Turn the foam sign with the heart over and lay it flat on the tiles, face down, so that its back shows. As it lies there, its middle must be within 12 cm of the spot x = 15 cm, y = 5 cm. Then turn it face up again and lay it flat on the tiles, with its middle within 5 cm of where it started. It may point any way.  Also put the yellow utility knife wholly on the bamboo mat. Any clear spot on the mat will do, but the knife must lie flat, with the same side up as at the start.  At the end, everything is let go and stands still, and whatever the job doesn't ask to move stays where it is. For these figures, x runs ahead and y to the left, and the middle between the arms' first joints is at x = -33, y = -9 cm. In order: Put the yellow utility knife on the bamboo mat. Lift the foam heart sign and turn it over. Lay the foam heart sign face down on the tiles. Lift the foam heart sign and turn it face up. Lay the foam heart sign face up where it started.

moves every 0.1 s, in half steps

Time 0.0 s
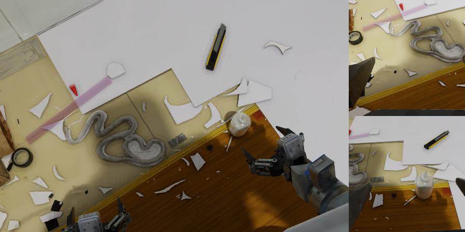C572 R553732317456559568585501553101e634655196 L459735279481560578597499524101e491656138

R498502514494500498493
R499504530490500494493
R496496568484502487486
R494498593475502483490
R490488619473502482486e620530801
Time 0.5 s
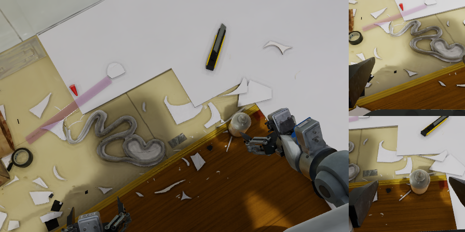C572 R551734329463573557586503551086e632667215 L459735279481560578597499524101e491656138

R493492627471502477491e658452903
R507524620460502466487e619400939
R530536638451506456491e551372932
R551554653458520455489e487406845
R565566668469534455493e441444753
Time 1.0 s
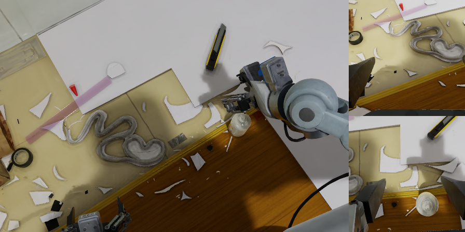C572 R542739348472588538588508547069e643665274 L459735279481560578597499524101e491656138

R548576661485548468489e413492659
R503574629505548487492e403534572
R467588569504542500489
R468586567506542500493
R472582573508544501490
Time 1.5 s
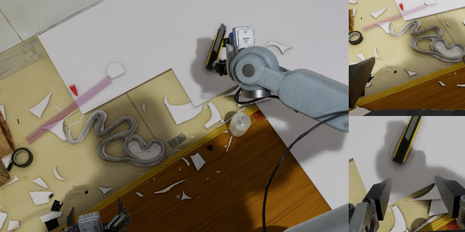C572 R539757376495588546600501508055e618672294 L459735279481560578597499524101e491656138

R473584571508544501493
R478580564506542500493
R481574561504540500500
R491554548504528500500
R498536532503518499500
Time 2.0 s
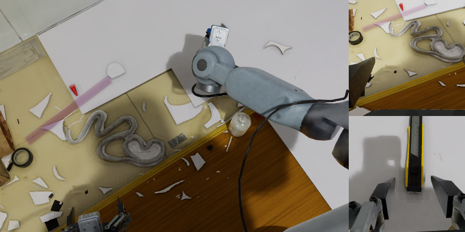C572 R532774390509586551597503477047e591678297 L459735279481560578597499524101e491656138

R508518516501510498500
R501504507
R502500505
hold
hold
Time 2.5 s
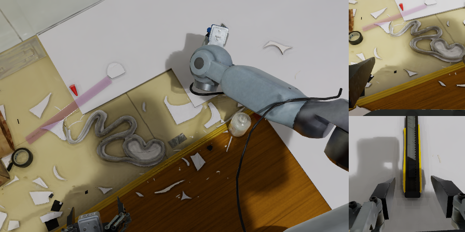C572 R533775392511586551597502475047e587678298 L459735279481560578597499524101e491656138

hold
R500504504
R502512510
R508526518
R512536524499502497500
R516540524
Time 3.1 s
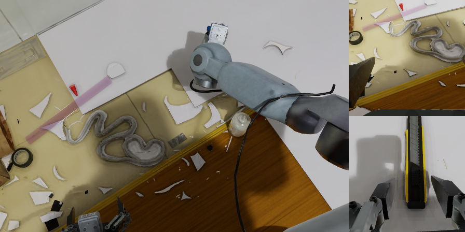C572 R532780396511586551597503474047e582676299 L459735279481560578597499524101e491656138

R516538524
R517532518
R515524511
R508516506
R507510503
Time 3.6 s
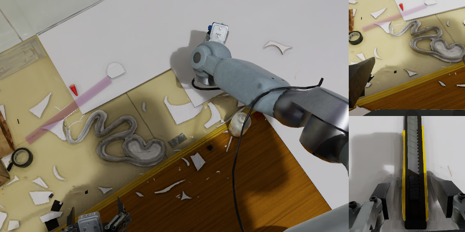C572 R534786399512586550596502474047e575674302 L459735279481560578597499524101e491656138

R504504502501500498460
R502502501501500498460e501494509
R500502500498498499465e502494510
R504500500499498497470
R508502501501500498470
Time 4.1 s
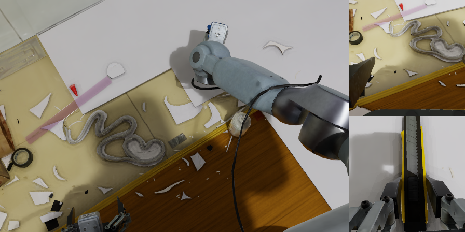C572 R534786400512586550597502474031e575673303 L459735279481560578597499524101e491656138

R505504498500500500470
R500490494
R500480489
R480466470
R461456447499494502490
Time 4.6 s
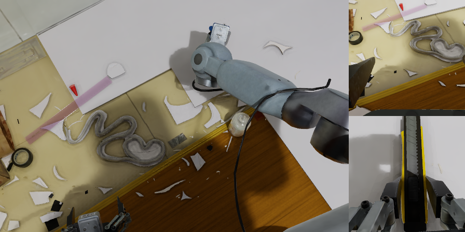C572 R536783397514585550596500473031e580675302 L459735279481560578597499524101e491656138

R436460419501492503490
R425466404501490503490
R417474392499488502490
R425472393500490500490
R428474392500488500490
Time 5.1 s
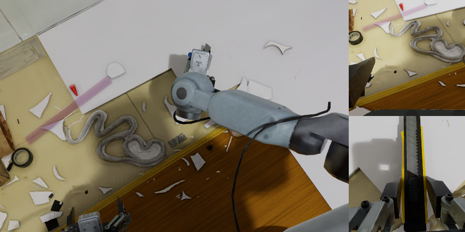C572 R520774372511585551598499480025e588681292 L459735279481560578597499524101e491656138

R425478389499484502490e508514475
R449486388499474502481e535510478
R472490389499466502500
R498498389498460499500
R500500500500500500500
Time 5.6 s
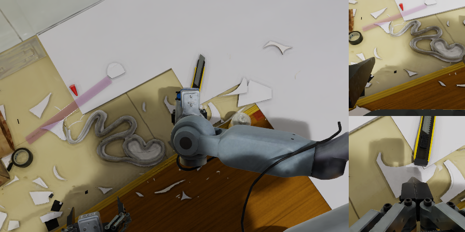C572 R513772348499585552600499503000e598683286 L459735279481560578597499524101e491656138

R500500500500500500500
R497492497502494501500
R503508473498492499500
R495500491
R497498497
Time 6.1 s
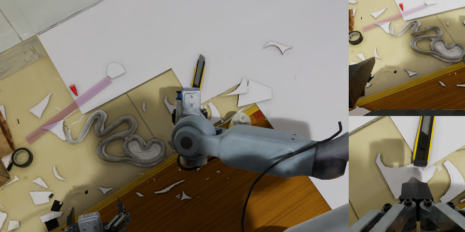C572 R513772348499585552600499503000e598683286 L459735279481560578597499524101e491656138

hold
R497500497
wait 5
R504502512496504500519
R505502524494508500519
R514502556488516502534
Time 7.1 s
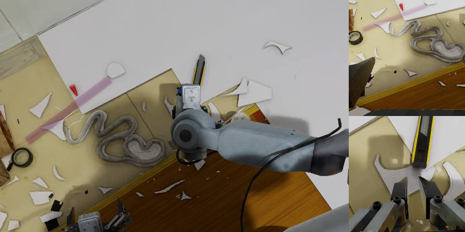C572 R513772350500588548600500500019e597682288 L459735279481560578597499524101e491656138

R518508570482520501524
R528504589482524501522
R525506586482524501512
R521506565487518501506
R515506543491512501500
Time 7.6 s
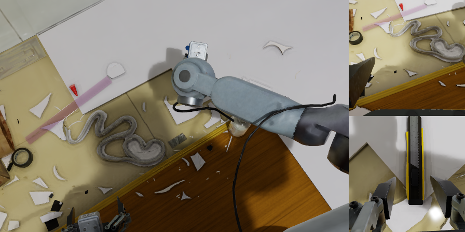C572 R518773367506593535599500484045e589679296 L459735279481560578597499524101e491656138

R508506516496506500500
R502502505
hold
hold
R500512504
R502522510
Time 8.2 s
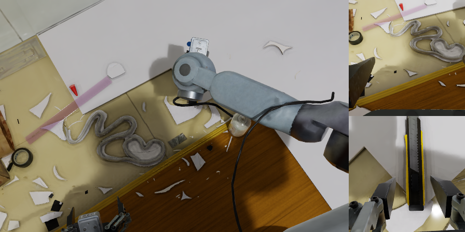C572 R518775370506594533598500482045e587678297 L459735279481560578597499524101e491656138

R508538516
R511548522
R513546516
R512538514
R508524508
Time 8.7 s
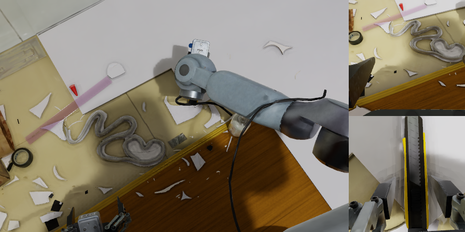C572 R520785374506594533598501482045e582677298 L459735279481560578597499524101e491656138

R505514504
R503506503501502498460e497492512
R499502502501500498460e500492511
R503498503501498498467
R506500502500500500471
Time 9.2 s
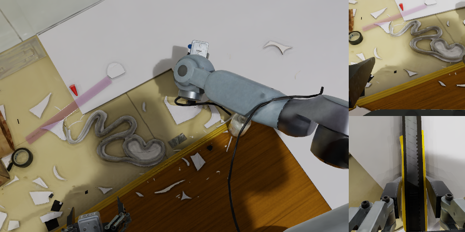C572 R520786374506594533598500481030e580676299 L459735279481560578597499524101e491656138

R506500502500500500471
R502500501500500500471
R500492500
R499484497
R498476495
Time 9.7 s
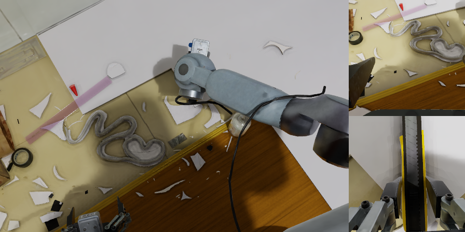C572 R520784374507594533598500481030e582676300 L459735279481560578597499524101e491656138

R496470494
R495472496
R497478497
R500490496
Re508494508
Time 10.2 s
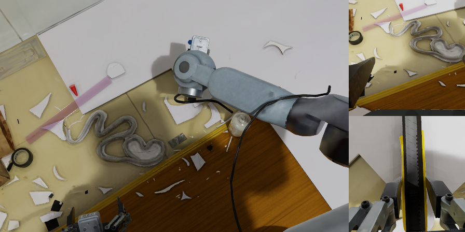C572 R519779373506594533598500481030e585676300 L459735279481560578597499524101e491656138

Re505494509
R502498505
R500498504
hold
hold
R494494489502498501490
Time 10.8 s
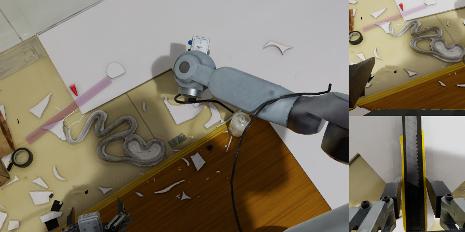C572 R519779373506594533598500481030e586676300 L459735279481560578597499524101e491656138

R489490474502494501490
R476484438500486500490
R466478415498482499490
R460476399499474502490
R464476394499468502490
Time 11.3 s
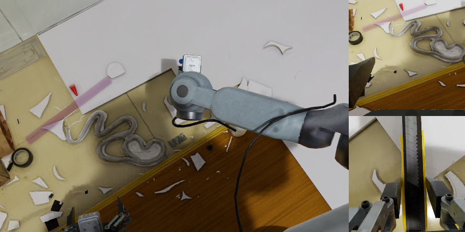C572 R513774356501594535600500496030e593678296 L459735279481560578597499524101e491656138

R481488388500462500490
R488494389500456500490
R498500384498454499490
R499500387497454501490
R502500386497452501490
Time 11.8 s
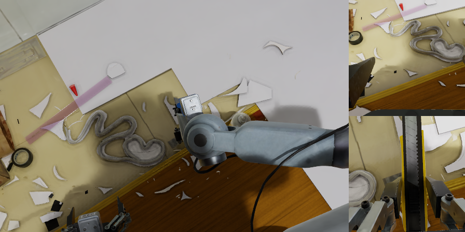C572 R512773330488594533594500535030e607677293 L459735279481560578597499524101e491656138

R504500387500452500490
R505502389500452500490e544488492
R506504392497452501490
R510506402497454501490
R513508406498454499490
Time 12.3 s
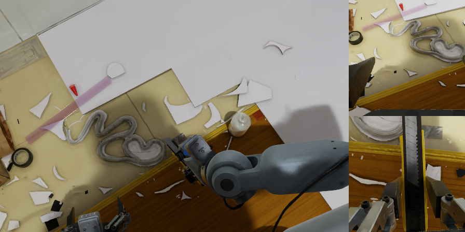C572 R514773305475594525571500571030e618673293 L459735279481560578597499524101e491656138

R512508408498454499490
R511508411498454499490e508472534
R513508412498454499490e498472540
R514506415501452498490
R515516415501454498490
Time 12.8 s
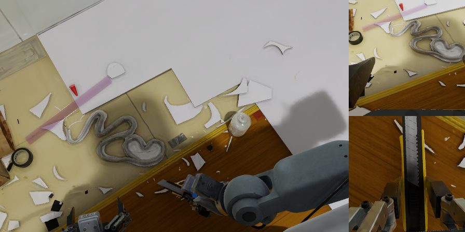C572 R516776283467594513536499593030e619668299 L459735279481560578597499524101e491656138

R513524417498458499490
R513538432498466499490e468492530
R511548446501472498490e458496528
R510544472501482498490
R509538484499490497490
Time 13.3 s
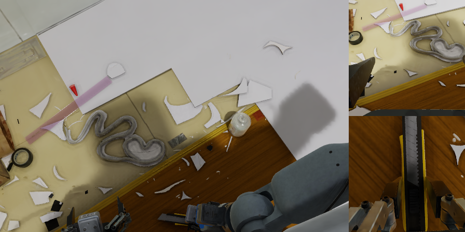C572 R519785269466594504512500599030e613667304 L459735279481560578597499524101e491656138

R503524499
R500516500
R501508498e484496513
R502504496e486494514
hold
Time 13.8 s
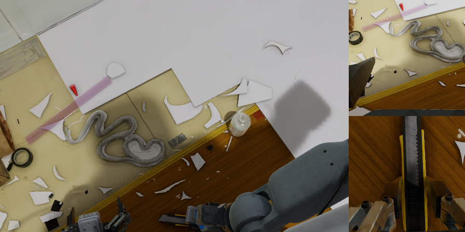C572 R519787269466594503510500599031e610667305 L459735279481560578597499524101e491656138

hold
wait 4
R500500500500500500519
R500500500500500500519
R500500500500500500516
R500500500500500500505
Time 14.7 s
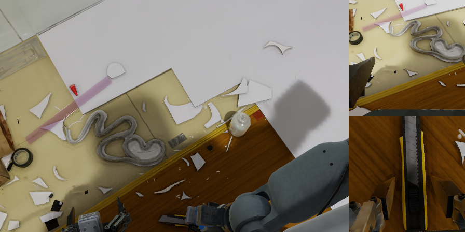C572 R519787269466594503510500599047e610667305 L459735279481560578597499524101e491656138

hold
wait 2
R504488500 L501506507496504500490
R506474500 L501512513491510501490
R512444507498498510500 L501518533484520502484e425536530
R515418517497498518500 L503528545475528503489e398550549
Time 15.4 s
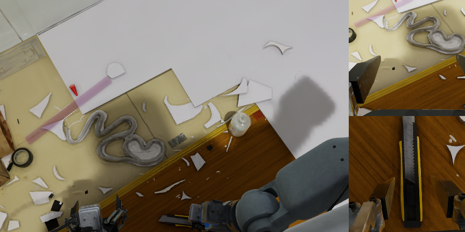C572 R520780271462592503510501600048e616661307 L460740282489569572599502514087e479660143

R520402530495496528495 L503530555472534504484
R514390534493492538495e596400518 L504532558472536504488
R523392544495492539494 L502534559472534504483
R520392545495492539500 L502536559470534505489
R520392545495492539500 L495546550464540509484e222400718
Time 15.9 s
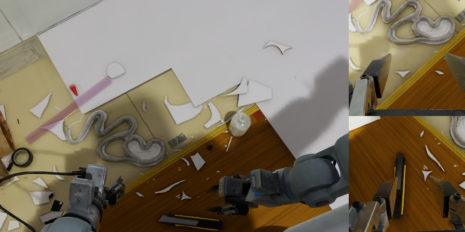C572 R524752281433574495501508600042e639638308 L464747297508584554599501484064e436663172

R521392550495492539500 L485552546463542511489e299392735
R523394549495494539495e571436454 L476552547464542513487e364392736
R522396552495494539495e559448451 L470550551465542516492e410390740
R525400556495494539494 L464548555471546523489e448396730
R523400559497494540500 L460544561476548527493e482406717
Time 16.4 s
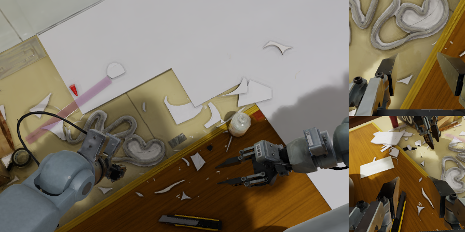C572 R529723292411542485490514599036e654623299 L467759307516595527587499451046e410644220

R525402560497494538495 L461540562480548528489e513426689
R523402559497494538500 L467536558486544524492
R523406555498494536500 L480538548485540520489
R524412553499494534500e507508488 L485538548485540520492
R518436540498496525500e506512485 L485536552487540521489e575468626
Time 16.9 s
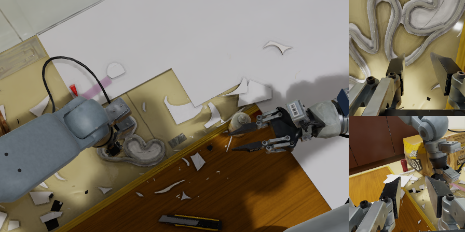C572 R533698304403509478479512597032e656620296 L465768320506600508559503420030e420634257

R515462528498498514500 L485536552485540520493e588468621
R508484512500498506500 L479532550487538521493
R502498505 L479530552490536520500
L484522534492526514500
L485514526495516511500
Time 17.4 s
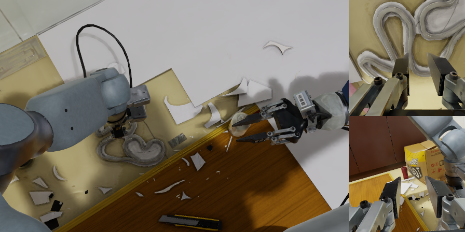C572 R534695307403504477478512597032e656621296 L464775330493600498532500405022e440632278

Re505508487 L487510510498506506500
Re505508487 L497504503
L496502498
hold
hold
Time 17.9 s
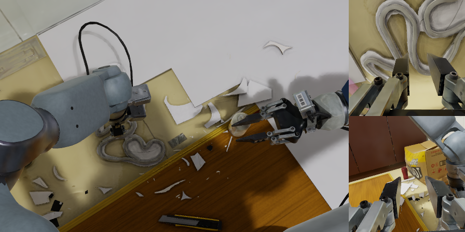C572 R534694307403504477478512597032e657622295 L463776331492600498530500405022e442633280

hold
hold
hold
hold
hold
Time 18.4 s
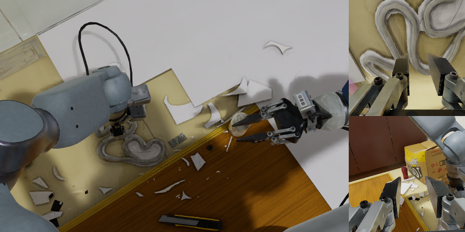C572 R534695307403504477478512597032e657623294 L463776331492600498530500405022e442633279

hold
L499510502
L497518501
L500536500
L499548502
L498546499
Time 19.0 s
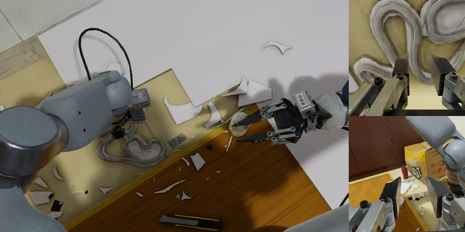C572 R534695307403504477478512597032e657623294 L463783331492600497530500405022e446638279

Re505508489 L495538502
Re505510487 L497522503
L497512501
L499504502500502500478e500514494
L502502501500502500478e500510494
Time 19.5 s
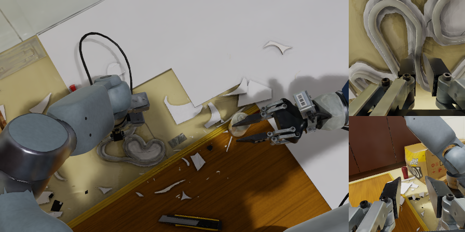C572 R534695307403504477478512597032e657623293 L462788331491600497529500404013e449643278

L506500502498498499487
L504500502
L504500502
hold
L504486500
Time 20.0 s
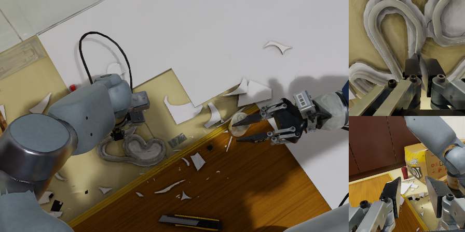C572 R534695307403504477478512597032e658624293 L462788331491600497530500405005e449644278

L504474500
L508444501503498488496
L513420499504496480496e421444476
Re505508489 L521406496504494469496
Re505510487 L542402492505492457496
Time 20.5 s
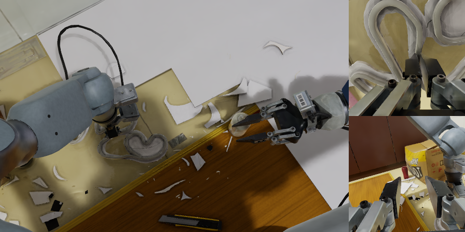C572 R534695307403504477477512597032e658624292 L464774329505600498533497406005e435634274

L540402486504490454496
L536402487504490454496
L538402487506492453496
L533402488506490455496
L533402488504490454496e451498424
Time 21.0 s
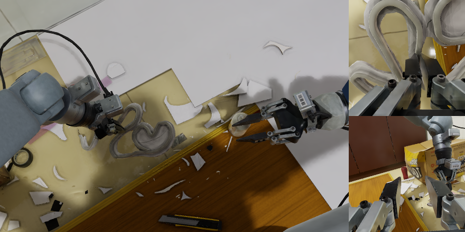C572 R534695307403504477478512597032e658625291 L473747324549587504538483409005e415625254

L534402490506492453496e460508425
Re505510487 L533404488506490453496
Re506510485 L532406485504490454496
R490492498500500506500 L532404485504490454496
R483488495498498510500 L530406484504490454496
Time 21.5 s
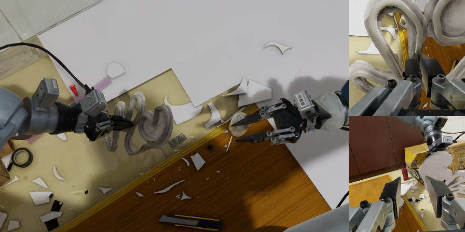C572 R534694307403503477478511597032e658627290 L481725321578562513537472412005e407626239

R463478489497496523500 L530406484504490454496
R447472487495494533500 L530406484506490455496e491526444
R436468482494492536500e456606491 L529406482506490455496e494530446
R434466486495494539500e449618477 L531406483504490454496
R438466492493496538500 L531406483504490454496
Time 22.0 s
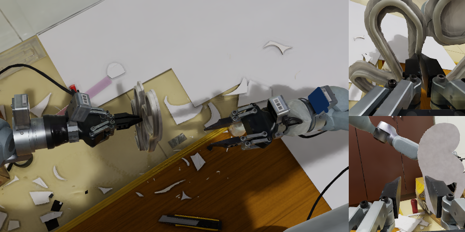C572 R518685301409471470467507594032e648649290 L489698317595520525531459414005e405631225

R445470492494496534500 L531406483504492454496
R462480497496500524500e453582461 L530412480505492457496
R478488502496502516500e468562457 L527414483504492458496e506528464
R495498507497502507500 L519438484503494471496e505524472
R503500508 L515458491502496479496
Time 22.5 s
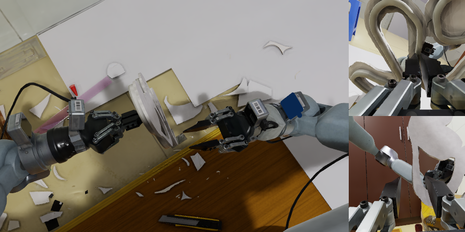C572 R510680299416456468463503593032e637664286 L495678313594487532522453415005e406636217

R508504508 L508478497502498490496
R507502505e503514473 L503492499
R506502507e503514473 L502496501
R506500507
R505502504
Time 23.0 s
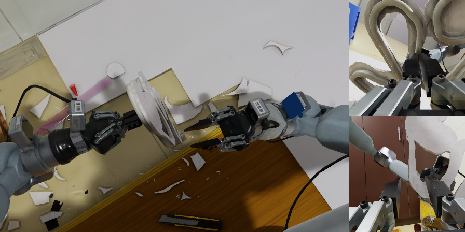C572 R510681300416455469464504593032e637665284 L496676312593484532521453415005e406637217

hold
hold
hold
hold
hold
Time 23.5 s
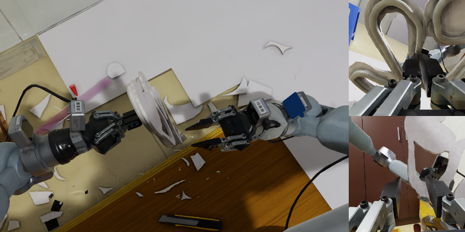C572 R511681300416455470464504593032e637666283 L496676312593484532521453414005e406637217

hold
R491494496
R483490493
R469478487e488522478
R457472482e482530471
R462466487501500503500
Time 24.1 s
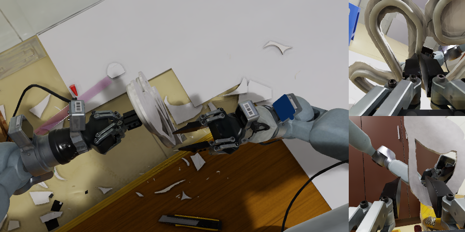C572 R504678298415456469464504593032e635670279 L496676312593484532521453414004e406637217

R470472490
R479482493e484520481
R487488495e485524472
R496492498499500502468
R500494500501500503468
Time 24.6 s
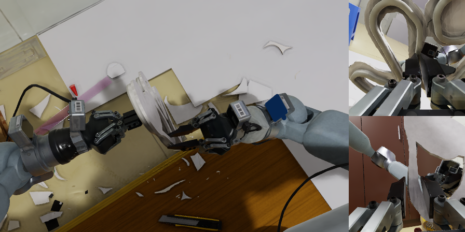C572 R500675296416456469464504593017e633673276 L496676312593484532521453414004e406637217

R500496500501500503480
R500496500499500502488
R500496500500500500488
R500496500500500500488
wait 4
L498502499500500500518
L498502499500500500518
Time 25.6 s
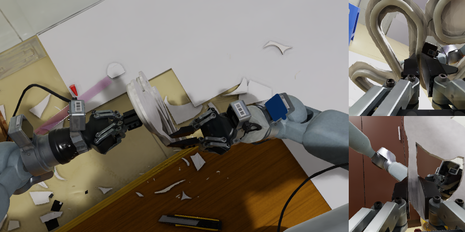C572 R500675297416456469464503593013e633673276 L496676312593484532521453414007e406637217

L500502500500500500514
hold
hold
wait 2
L487502495
L475504492
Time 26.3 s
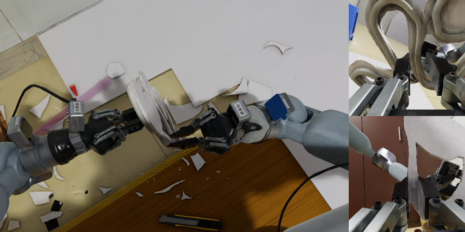C572 R500674296416456469463503593013e633673276 L495676312593483531521453414021e406637217

R493518501502500494490 L442498483495496507500
R488534504505502489490e492512484 L418490473492494514500
R475566507507502477490e487516484 L400472465490490524500
R464588513509504469490 L399458462489488528500
R458604517511506463490 L399450462488488530500
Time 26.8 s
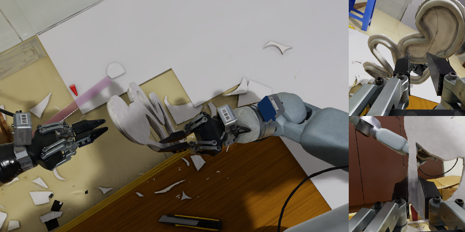C572 R495691298409476467466504594013e631675275 L471672304592504540536450421021e402621199

R455610514512504462490 L407450464489488528500
R454612511512504462490e475514509 L433460474493492521500e510458428
R454610511513504462490e469516507 L459474483496496514500
R453608513513504464490 L486488492
R455608516511504463490 L495496496
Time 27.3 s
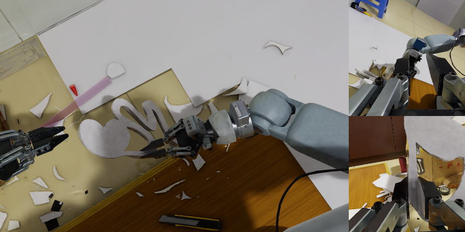C572 R485719301405510470470504595013e625677278 L458665299588518544547452426021e403612185

R454612511512504462490
R454612511513504462490
R453610509512502462490
R453612509512502460490
R452610511514504460490
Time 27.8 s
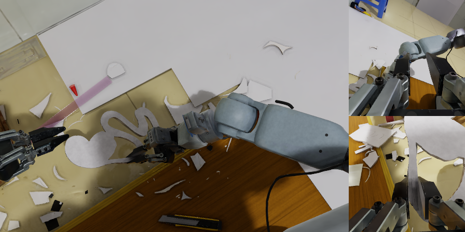C572 R472752304417551477475502597013e610681284 L458665299588518544547452426021e403612185

R452612511513504462490
R456612508511502463490
R459612511511502463490
R470598509509502473490
R482586506505502483490
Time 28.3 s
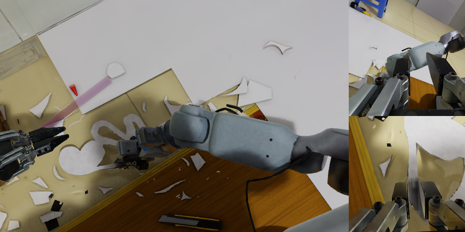C572 R462776306434573485477500597013e589684287 L458665299588518544547452426021e403612185

R500568504502502490490
R501544503
R499524502
R497512501
R496502500
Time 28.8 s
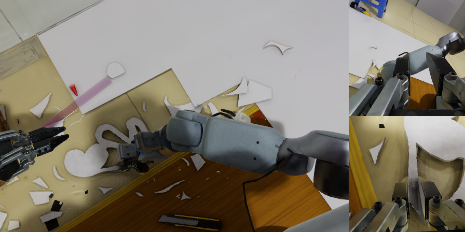C572 R463787307437576486478500598013e582684287 L458665299588518544547452426021e403612185

R496500500
R494498498
R494498498
R494496498
R494496498
R494498498
R496498498
hold
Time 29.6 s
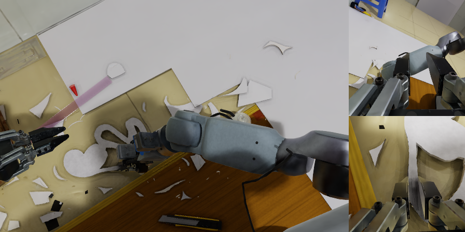C572 R462787307437576486478500598013e581684286 L458665299588518544547452426021e403612185

hold
hold
R500500500500500500520
R500500500500500500520
R500500500500500500516
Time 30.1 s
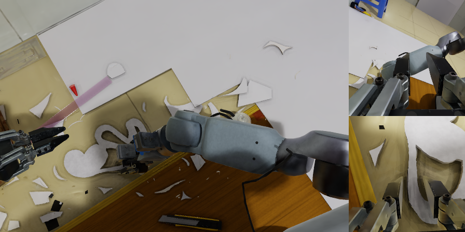C572 R462787307437576486478500598029e581684287 L458665299588518544547452426021e403612185

R500500500500500500505
hold
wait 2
R509490504
R517480505
R534462506
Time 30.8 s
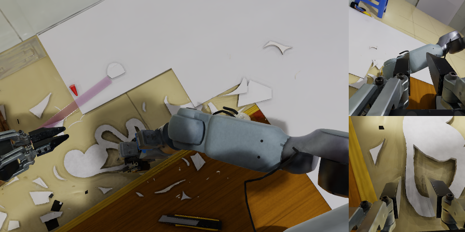C572 R465784308437576486478500597032e585684287 L458665299588518544547452426021e403612185

R543448505
R534452506
R521464502
R509482495
R505496498e508494508
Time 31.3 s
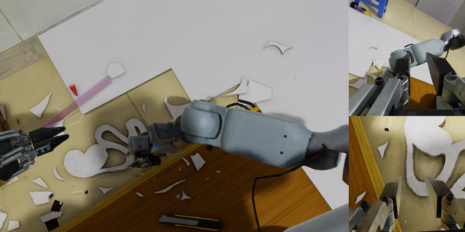C572 R471776309437576486478499597032e595682289 L458665299588518544547452426021e403612185

R503500497e503496508
R504502502
hold
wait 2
R494512498
R489520495
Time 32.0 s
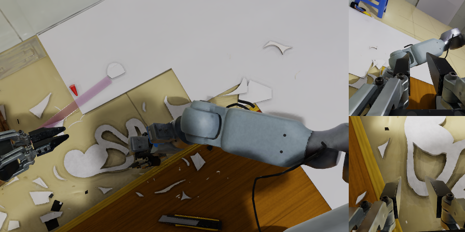C572 R471777309437576486478500598032e594682289 L458665299588518544547452426021e403612185

R473536491
R463550491501502498500
R465550490
R475544492
R489530500
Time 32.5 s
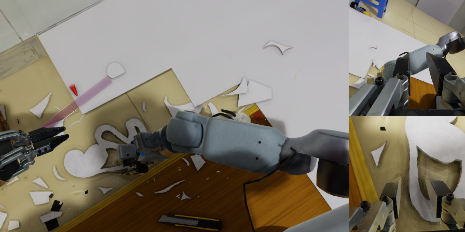C572 R462787306437576486479500598032e583684287 L458665299588518544547452426021e403612185

R496516500
R497506501500502500469
R496502500500500500469e498494510
R498500499500500500480e500494511
R501502503502500501488
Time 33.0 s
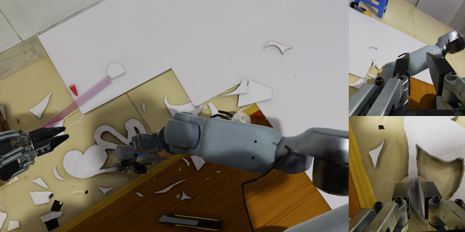C572 R462788306437577487479500598013e581683288 L458665299588518544547452426021e403612185

R503502503500500500488
R503502499500500500488
R503488499
R502476501
R503440497498498510490
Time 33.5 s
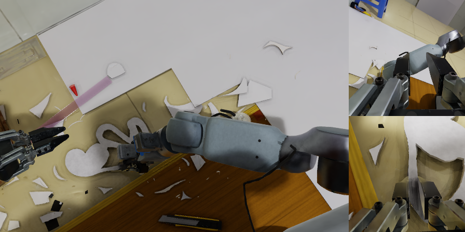C572 R463787307438577487480500598013e583683288 L458665299588518544547452426021e403612185

R506410492494498519490
R521390491490498528490
R526376485488496538490
R534374486489496541490
R536376487488496540490
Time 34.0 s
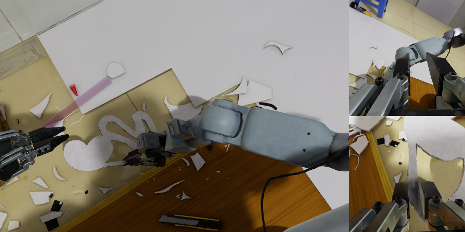C572 R471758304419554479477503597013e607680287 L458665299588518544547452426021e403612185

R536374487488496540490
R539376490488498540490
R540378486488498540490
R540380486488496540490
R540380488488496540490
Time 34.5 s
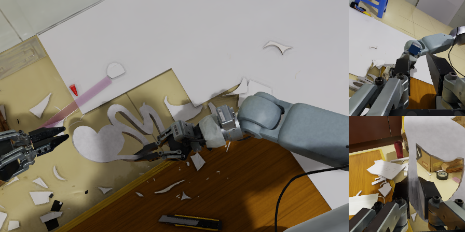C572 R481726301406518471472505596013e623676282 L458665299588518544547452426021e403612185

R541380491488498540490
R541382489488498540490
R541382489489496541490e523502466
R543382490489496541490e515506463 L515508506502502494500
R542380492488498540490 L528514511504504491500
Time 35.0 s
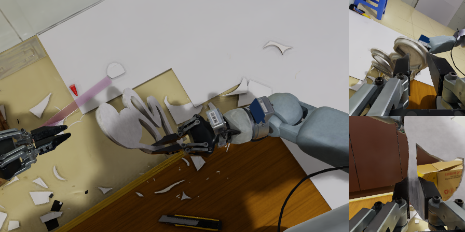C572 R493696298407479469467505594013e630675275 L460665299589516543545452425021e403614188

R539386490488498538490 L559534520508508480500
R539392490489498537490 L578546530512512470500
R527422492492498525490e500510470 L591558531511514468500
R518450494496498516490e494512472 L586556533510512470500
R507472499498500510490 L562544523507508477500
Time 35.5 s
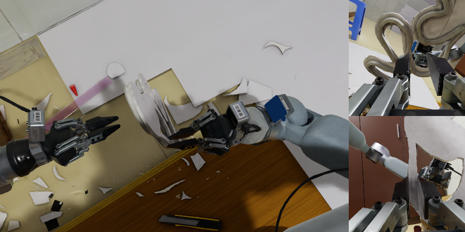C572 R500676297415457469464504593013e631677270 L481675307594488533524453415021e404631207

R500488500 L538532518504504486500e521562539
R498494499 L511518511e512534514
R500494500 L502506505
R500494500 L497502501
R500494500
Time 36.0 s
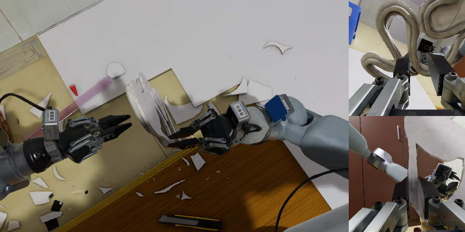C572 R500676297416456469464504593013e630677269 L484678308593484532521453414021e406638211

R500496500
hold
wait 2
L508500506
L516498509500502500500
L537492511501506498500
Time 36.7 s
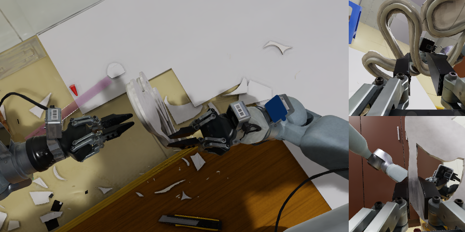C572 R500675297416456470464504593012e630677269 L486678310594484532521452415021e406638212

L549488518
L548488515
L539490510501504498500
L526494504
L517496501
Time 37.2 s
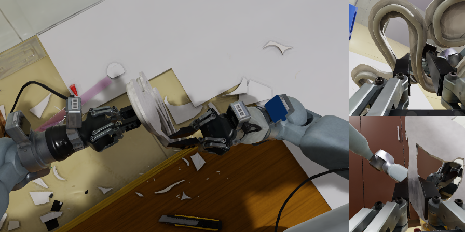C572 R500675297416456470464504593012e630677269 L494676313594483530519453414021e407641216

L509498499497502501479
L507498499498502499479
L503498499500500500488
hold
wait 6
R498500499500500500521
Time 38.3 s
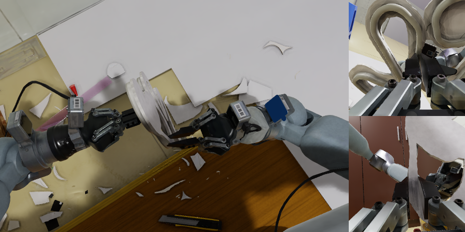C572 R500675297416456470464504593013e630677269 L495676313594484530519452414005e407640216

R498500499500500500521
R500500500500500500517
R500502500500500500505
hold
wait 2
R509506504
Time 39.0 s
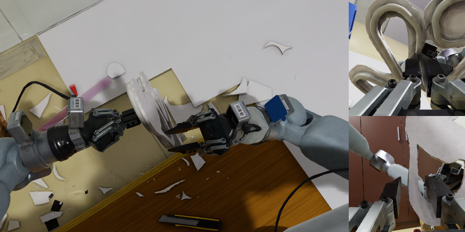C572 R500675296416455469464503593032e631676269 L495676313594484530519452414005e407640216

R518510508
R544514518501506492524 L497514503500502506496
R566516529502512486524 L494526504499504513496
R582504536505518478536 L484556513497504527496
R589492537506522474524e599416461 L476578516497506540496
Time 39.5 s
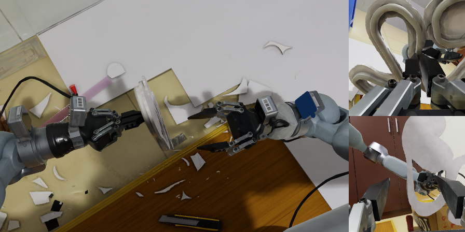C572 R515678303408467478474506596066e644665267 L494685314596498526522454414005e407639218

R594482535509524469535e603396456 L469586522497508544496
R595480533507526468524 L469590522497508544496
R590480529508524471521 L467592521494506545496
R581482525508520471510 L467592521494508545496
R554486516505514478505e540406477 L469590522496508546496e509504532
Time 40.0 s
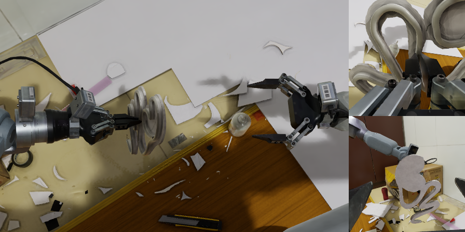C572 R537675313400494498497503600100e666633261 L486709318590539517533463413005e407635227

R532490507502508486500e516464461 L469592522496508546496e510508532
R516494502500506496500 L471588523497508544496
R506494502 L471588523496508546496
L470590520496508546496
Re494530474 L469590517496508546496
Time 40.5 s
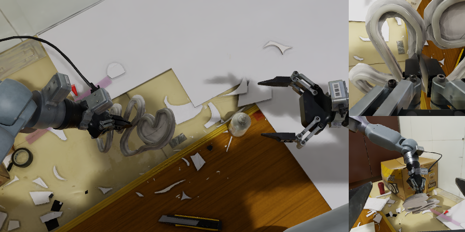C572 R541675313400498501500503600101e668629256 L478733323566574509540476411005e410636238

Re491534468 L470590516494508545496
R498494504 L469590517494508545496e532518554
L469592517496508546496e539524557
L472594516495508543496
Re492526477 L470596514494510545496
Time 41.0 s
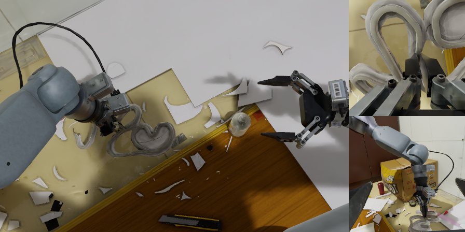C572 R541674313400498501501503600101e667633253 L471757327531595501539489409005e420640253

Re491530475 L465592518495508548496
L465592516496508546496
L467594512495508543496
L472590506495504533496
L476582505496502524496
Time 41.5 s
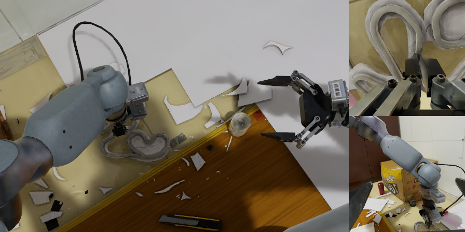C572 R541674313400498501501503600101e667636250 L465779332496600498535499406005e437648268

Re495518487 L476562501498500514496
Re495516487 L488544497
L486526496
L494516498
L496508498
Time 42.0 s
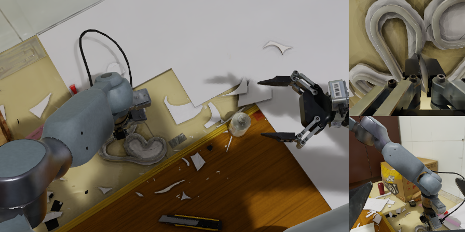C572 R541674313400498501501503600101e666637249 L463787332492600497535500406005e444653270

L496504498
L496504498
L496504498
L496504498
hold
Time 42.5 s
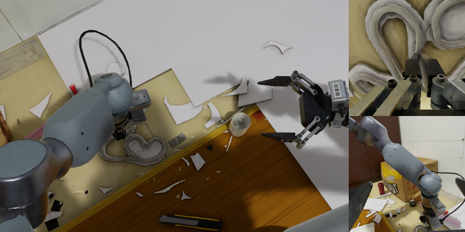C572 R541674313400498501501503600101e666637249 L463787331492600497535500406005e445653270

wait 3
L500500500500500500518
L500500500500500500518
L500500500500500500514
hold
hold
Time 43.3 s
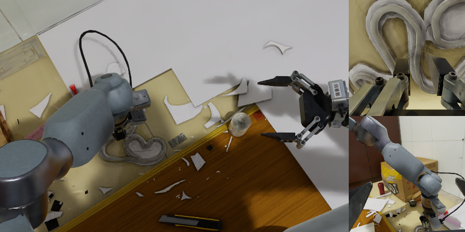C572 R541674313400498501501503600101e666637249 L463787331492600497535500406021e445653270

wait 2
L500488500500500500507
L502476501500500500507
L500450489502494494526
L501432477506488490523
L498418458511480483537
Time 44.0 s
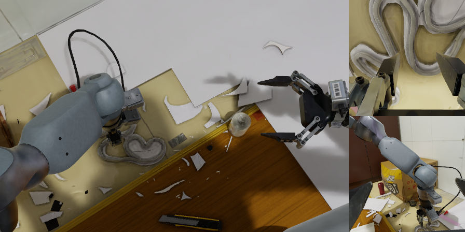C572 R541674313400498501501503600101e666637249 L461777327495600500542502409050e432647262

L507412440514474476526
L504410428516470472538
L498412426517472475527
L501418425514474476524
L505420431514474476512
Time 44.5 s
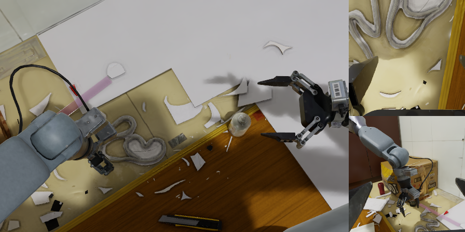C572 R541674313400498501501503600101e666637249 L457757310515598515566502425097e409635234

L509440452510482480506
L509462467507490488500e479464452
L509480489504494495500e490474487
L499492493
L503496499
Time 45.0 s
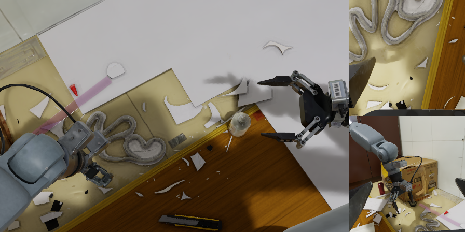C572 R541674313400498501501503600101e666637249 L458750304520596521572501430100e404629223

hold
hold
hold
hold
hold
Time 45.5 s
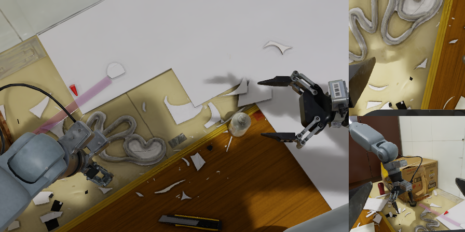C572 R541674313400498501501503600101e666637249 L458750305520596521572500430100e404629223

hold
hold
hold
hold
hold
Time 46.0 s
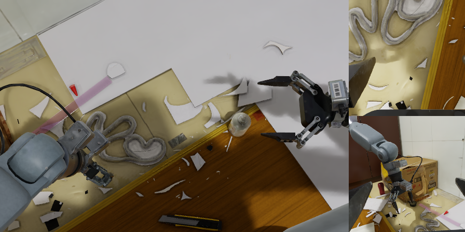C572 R541674313400498501501503600101e666637249 L458750304520596521572500430100e404629223

hold
hold
hold
hold
hold
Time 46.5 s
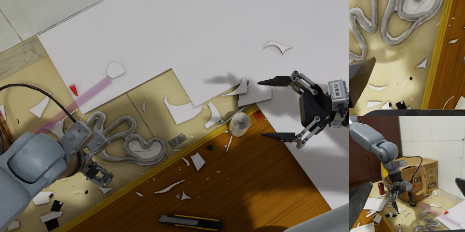C572 R541674313400498501501503600101e666637249 L458750304520596521572500430100e404629223

done
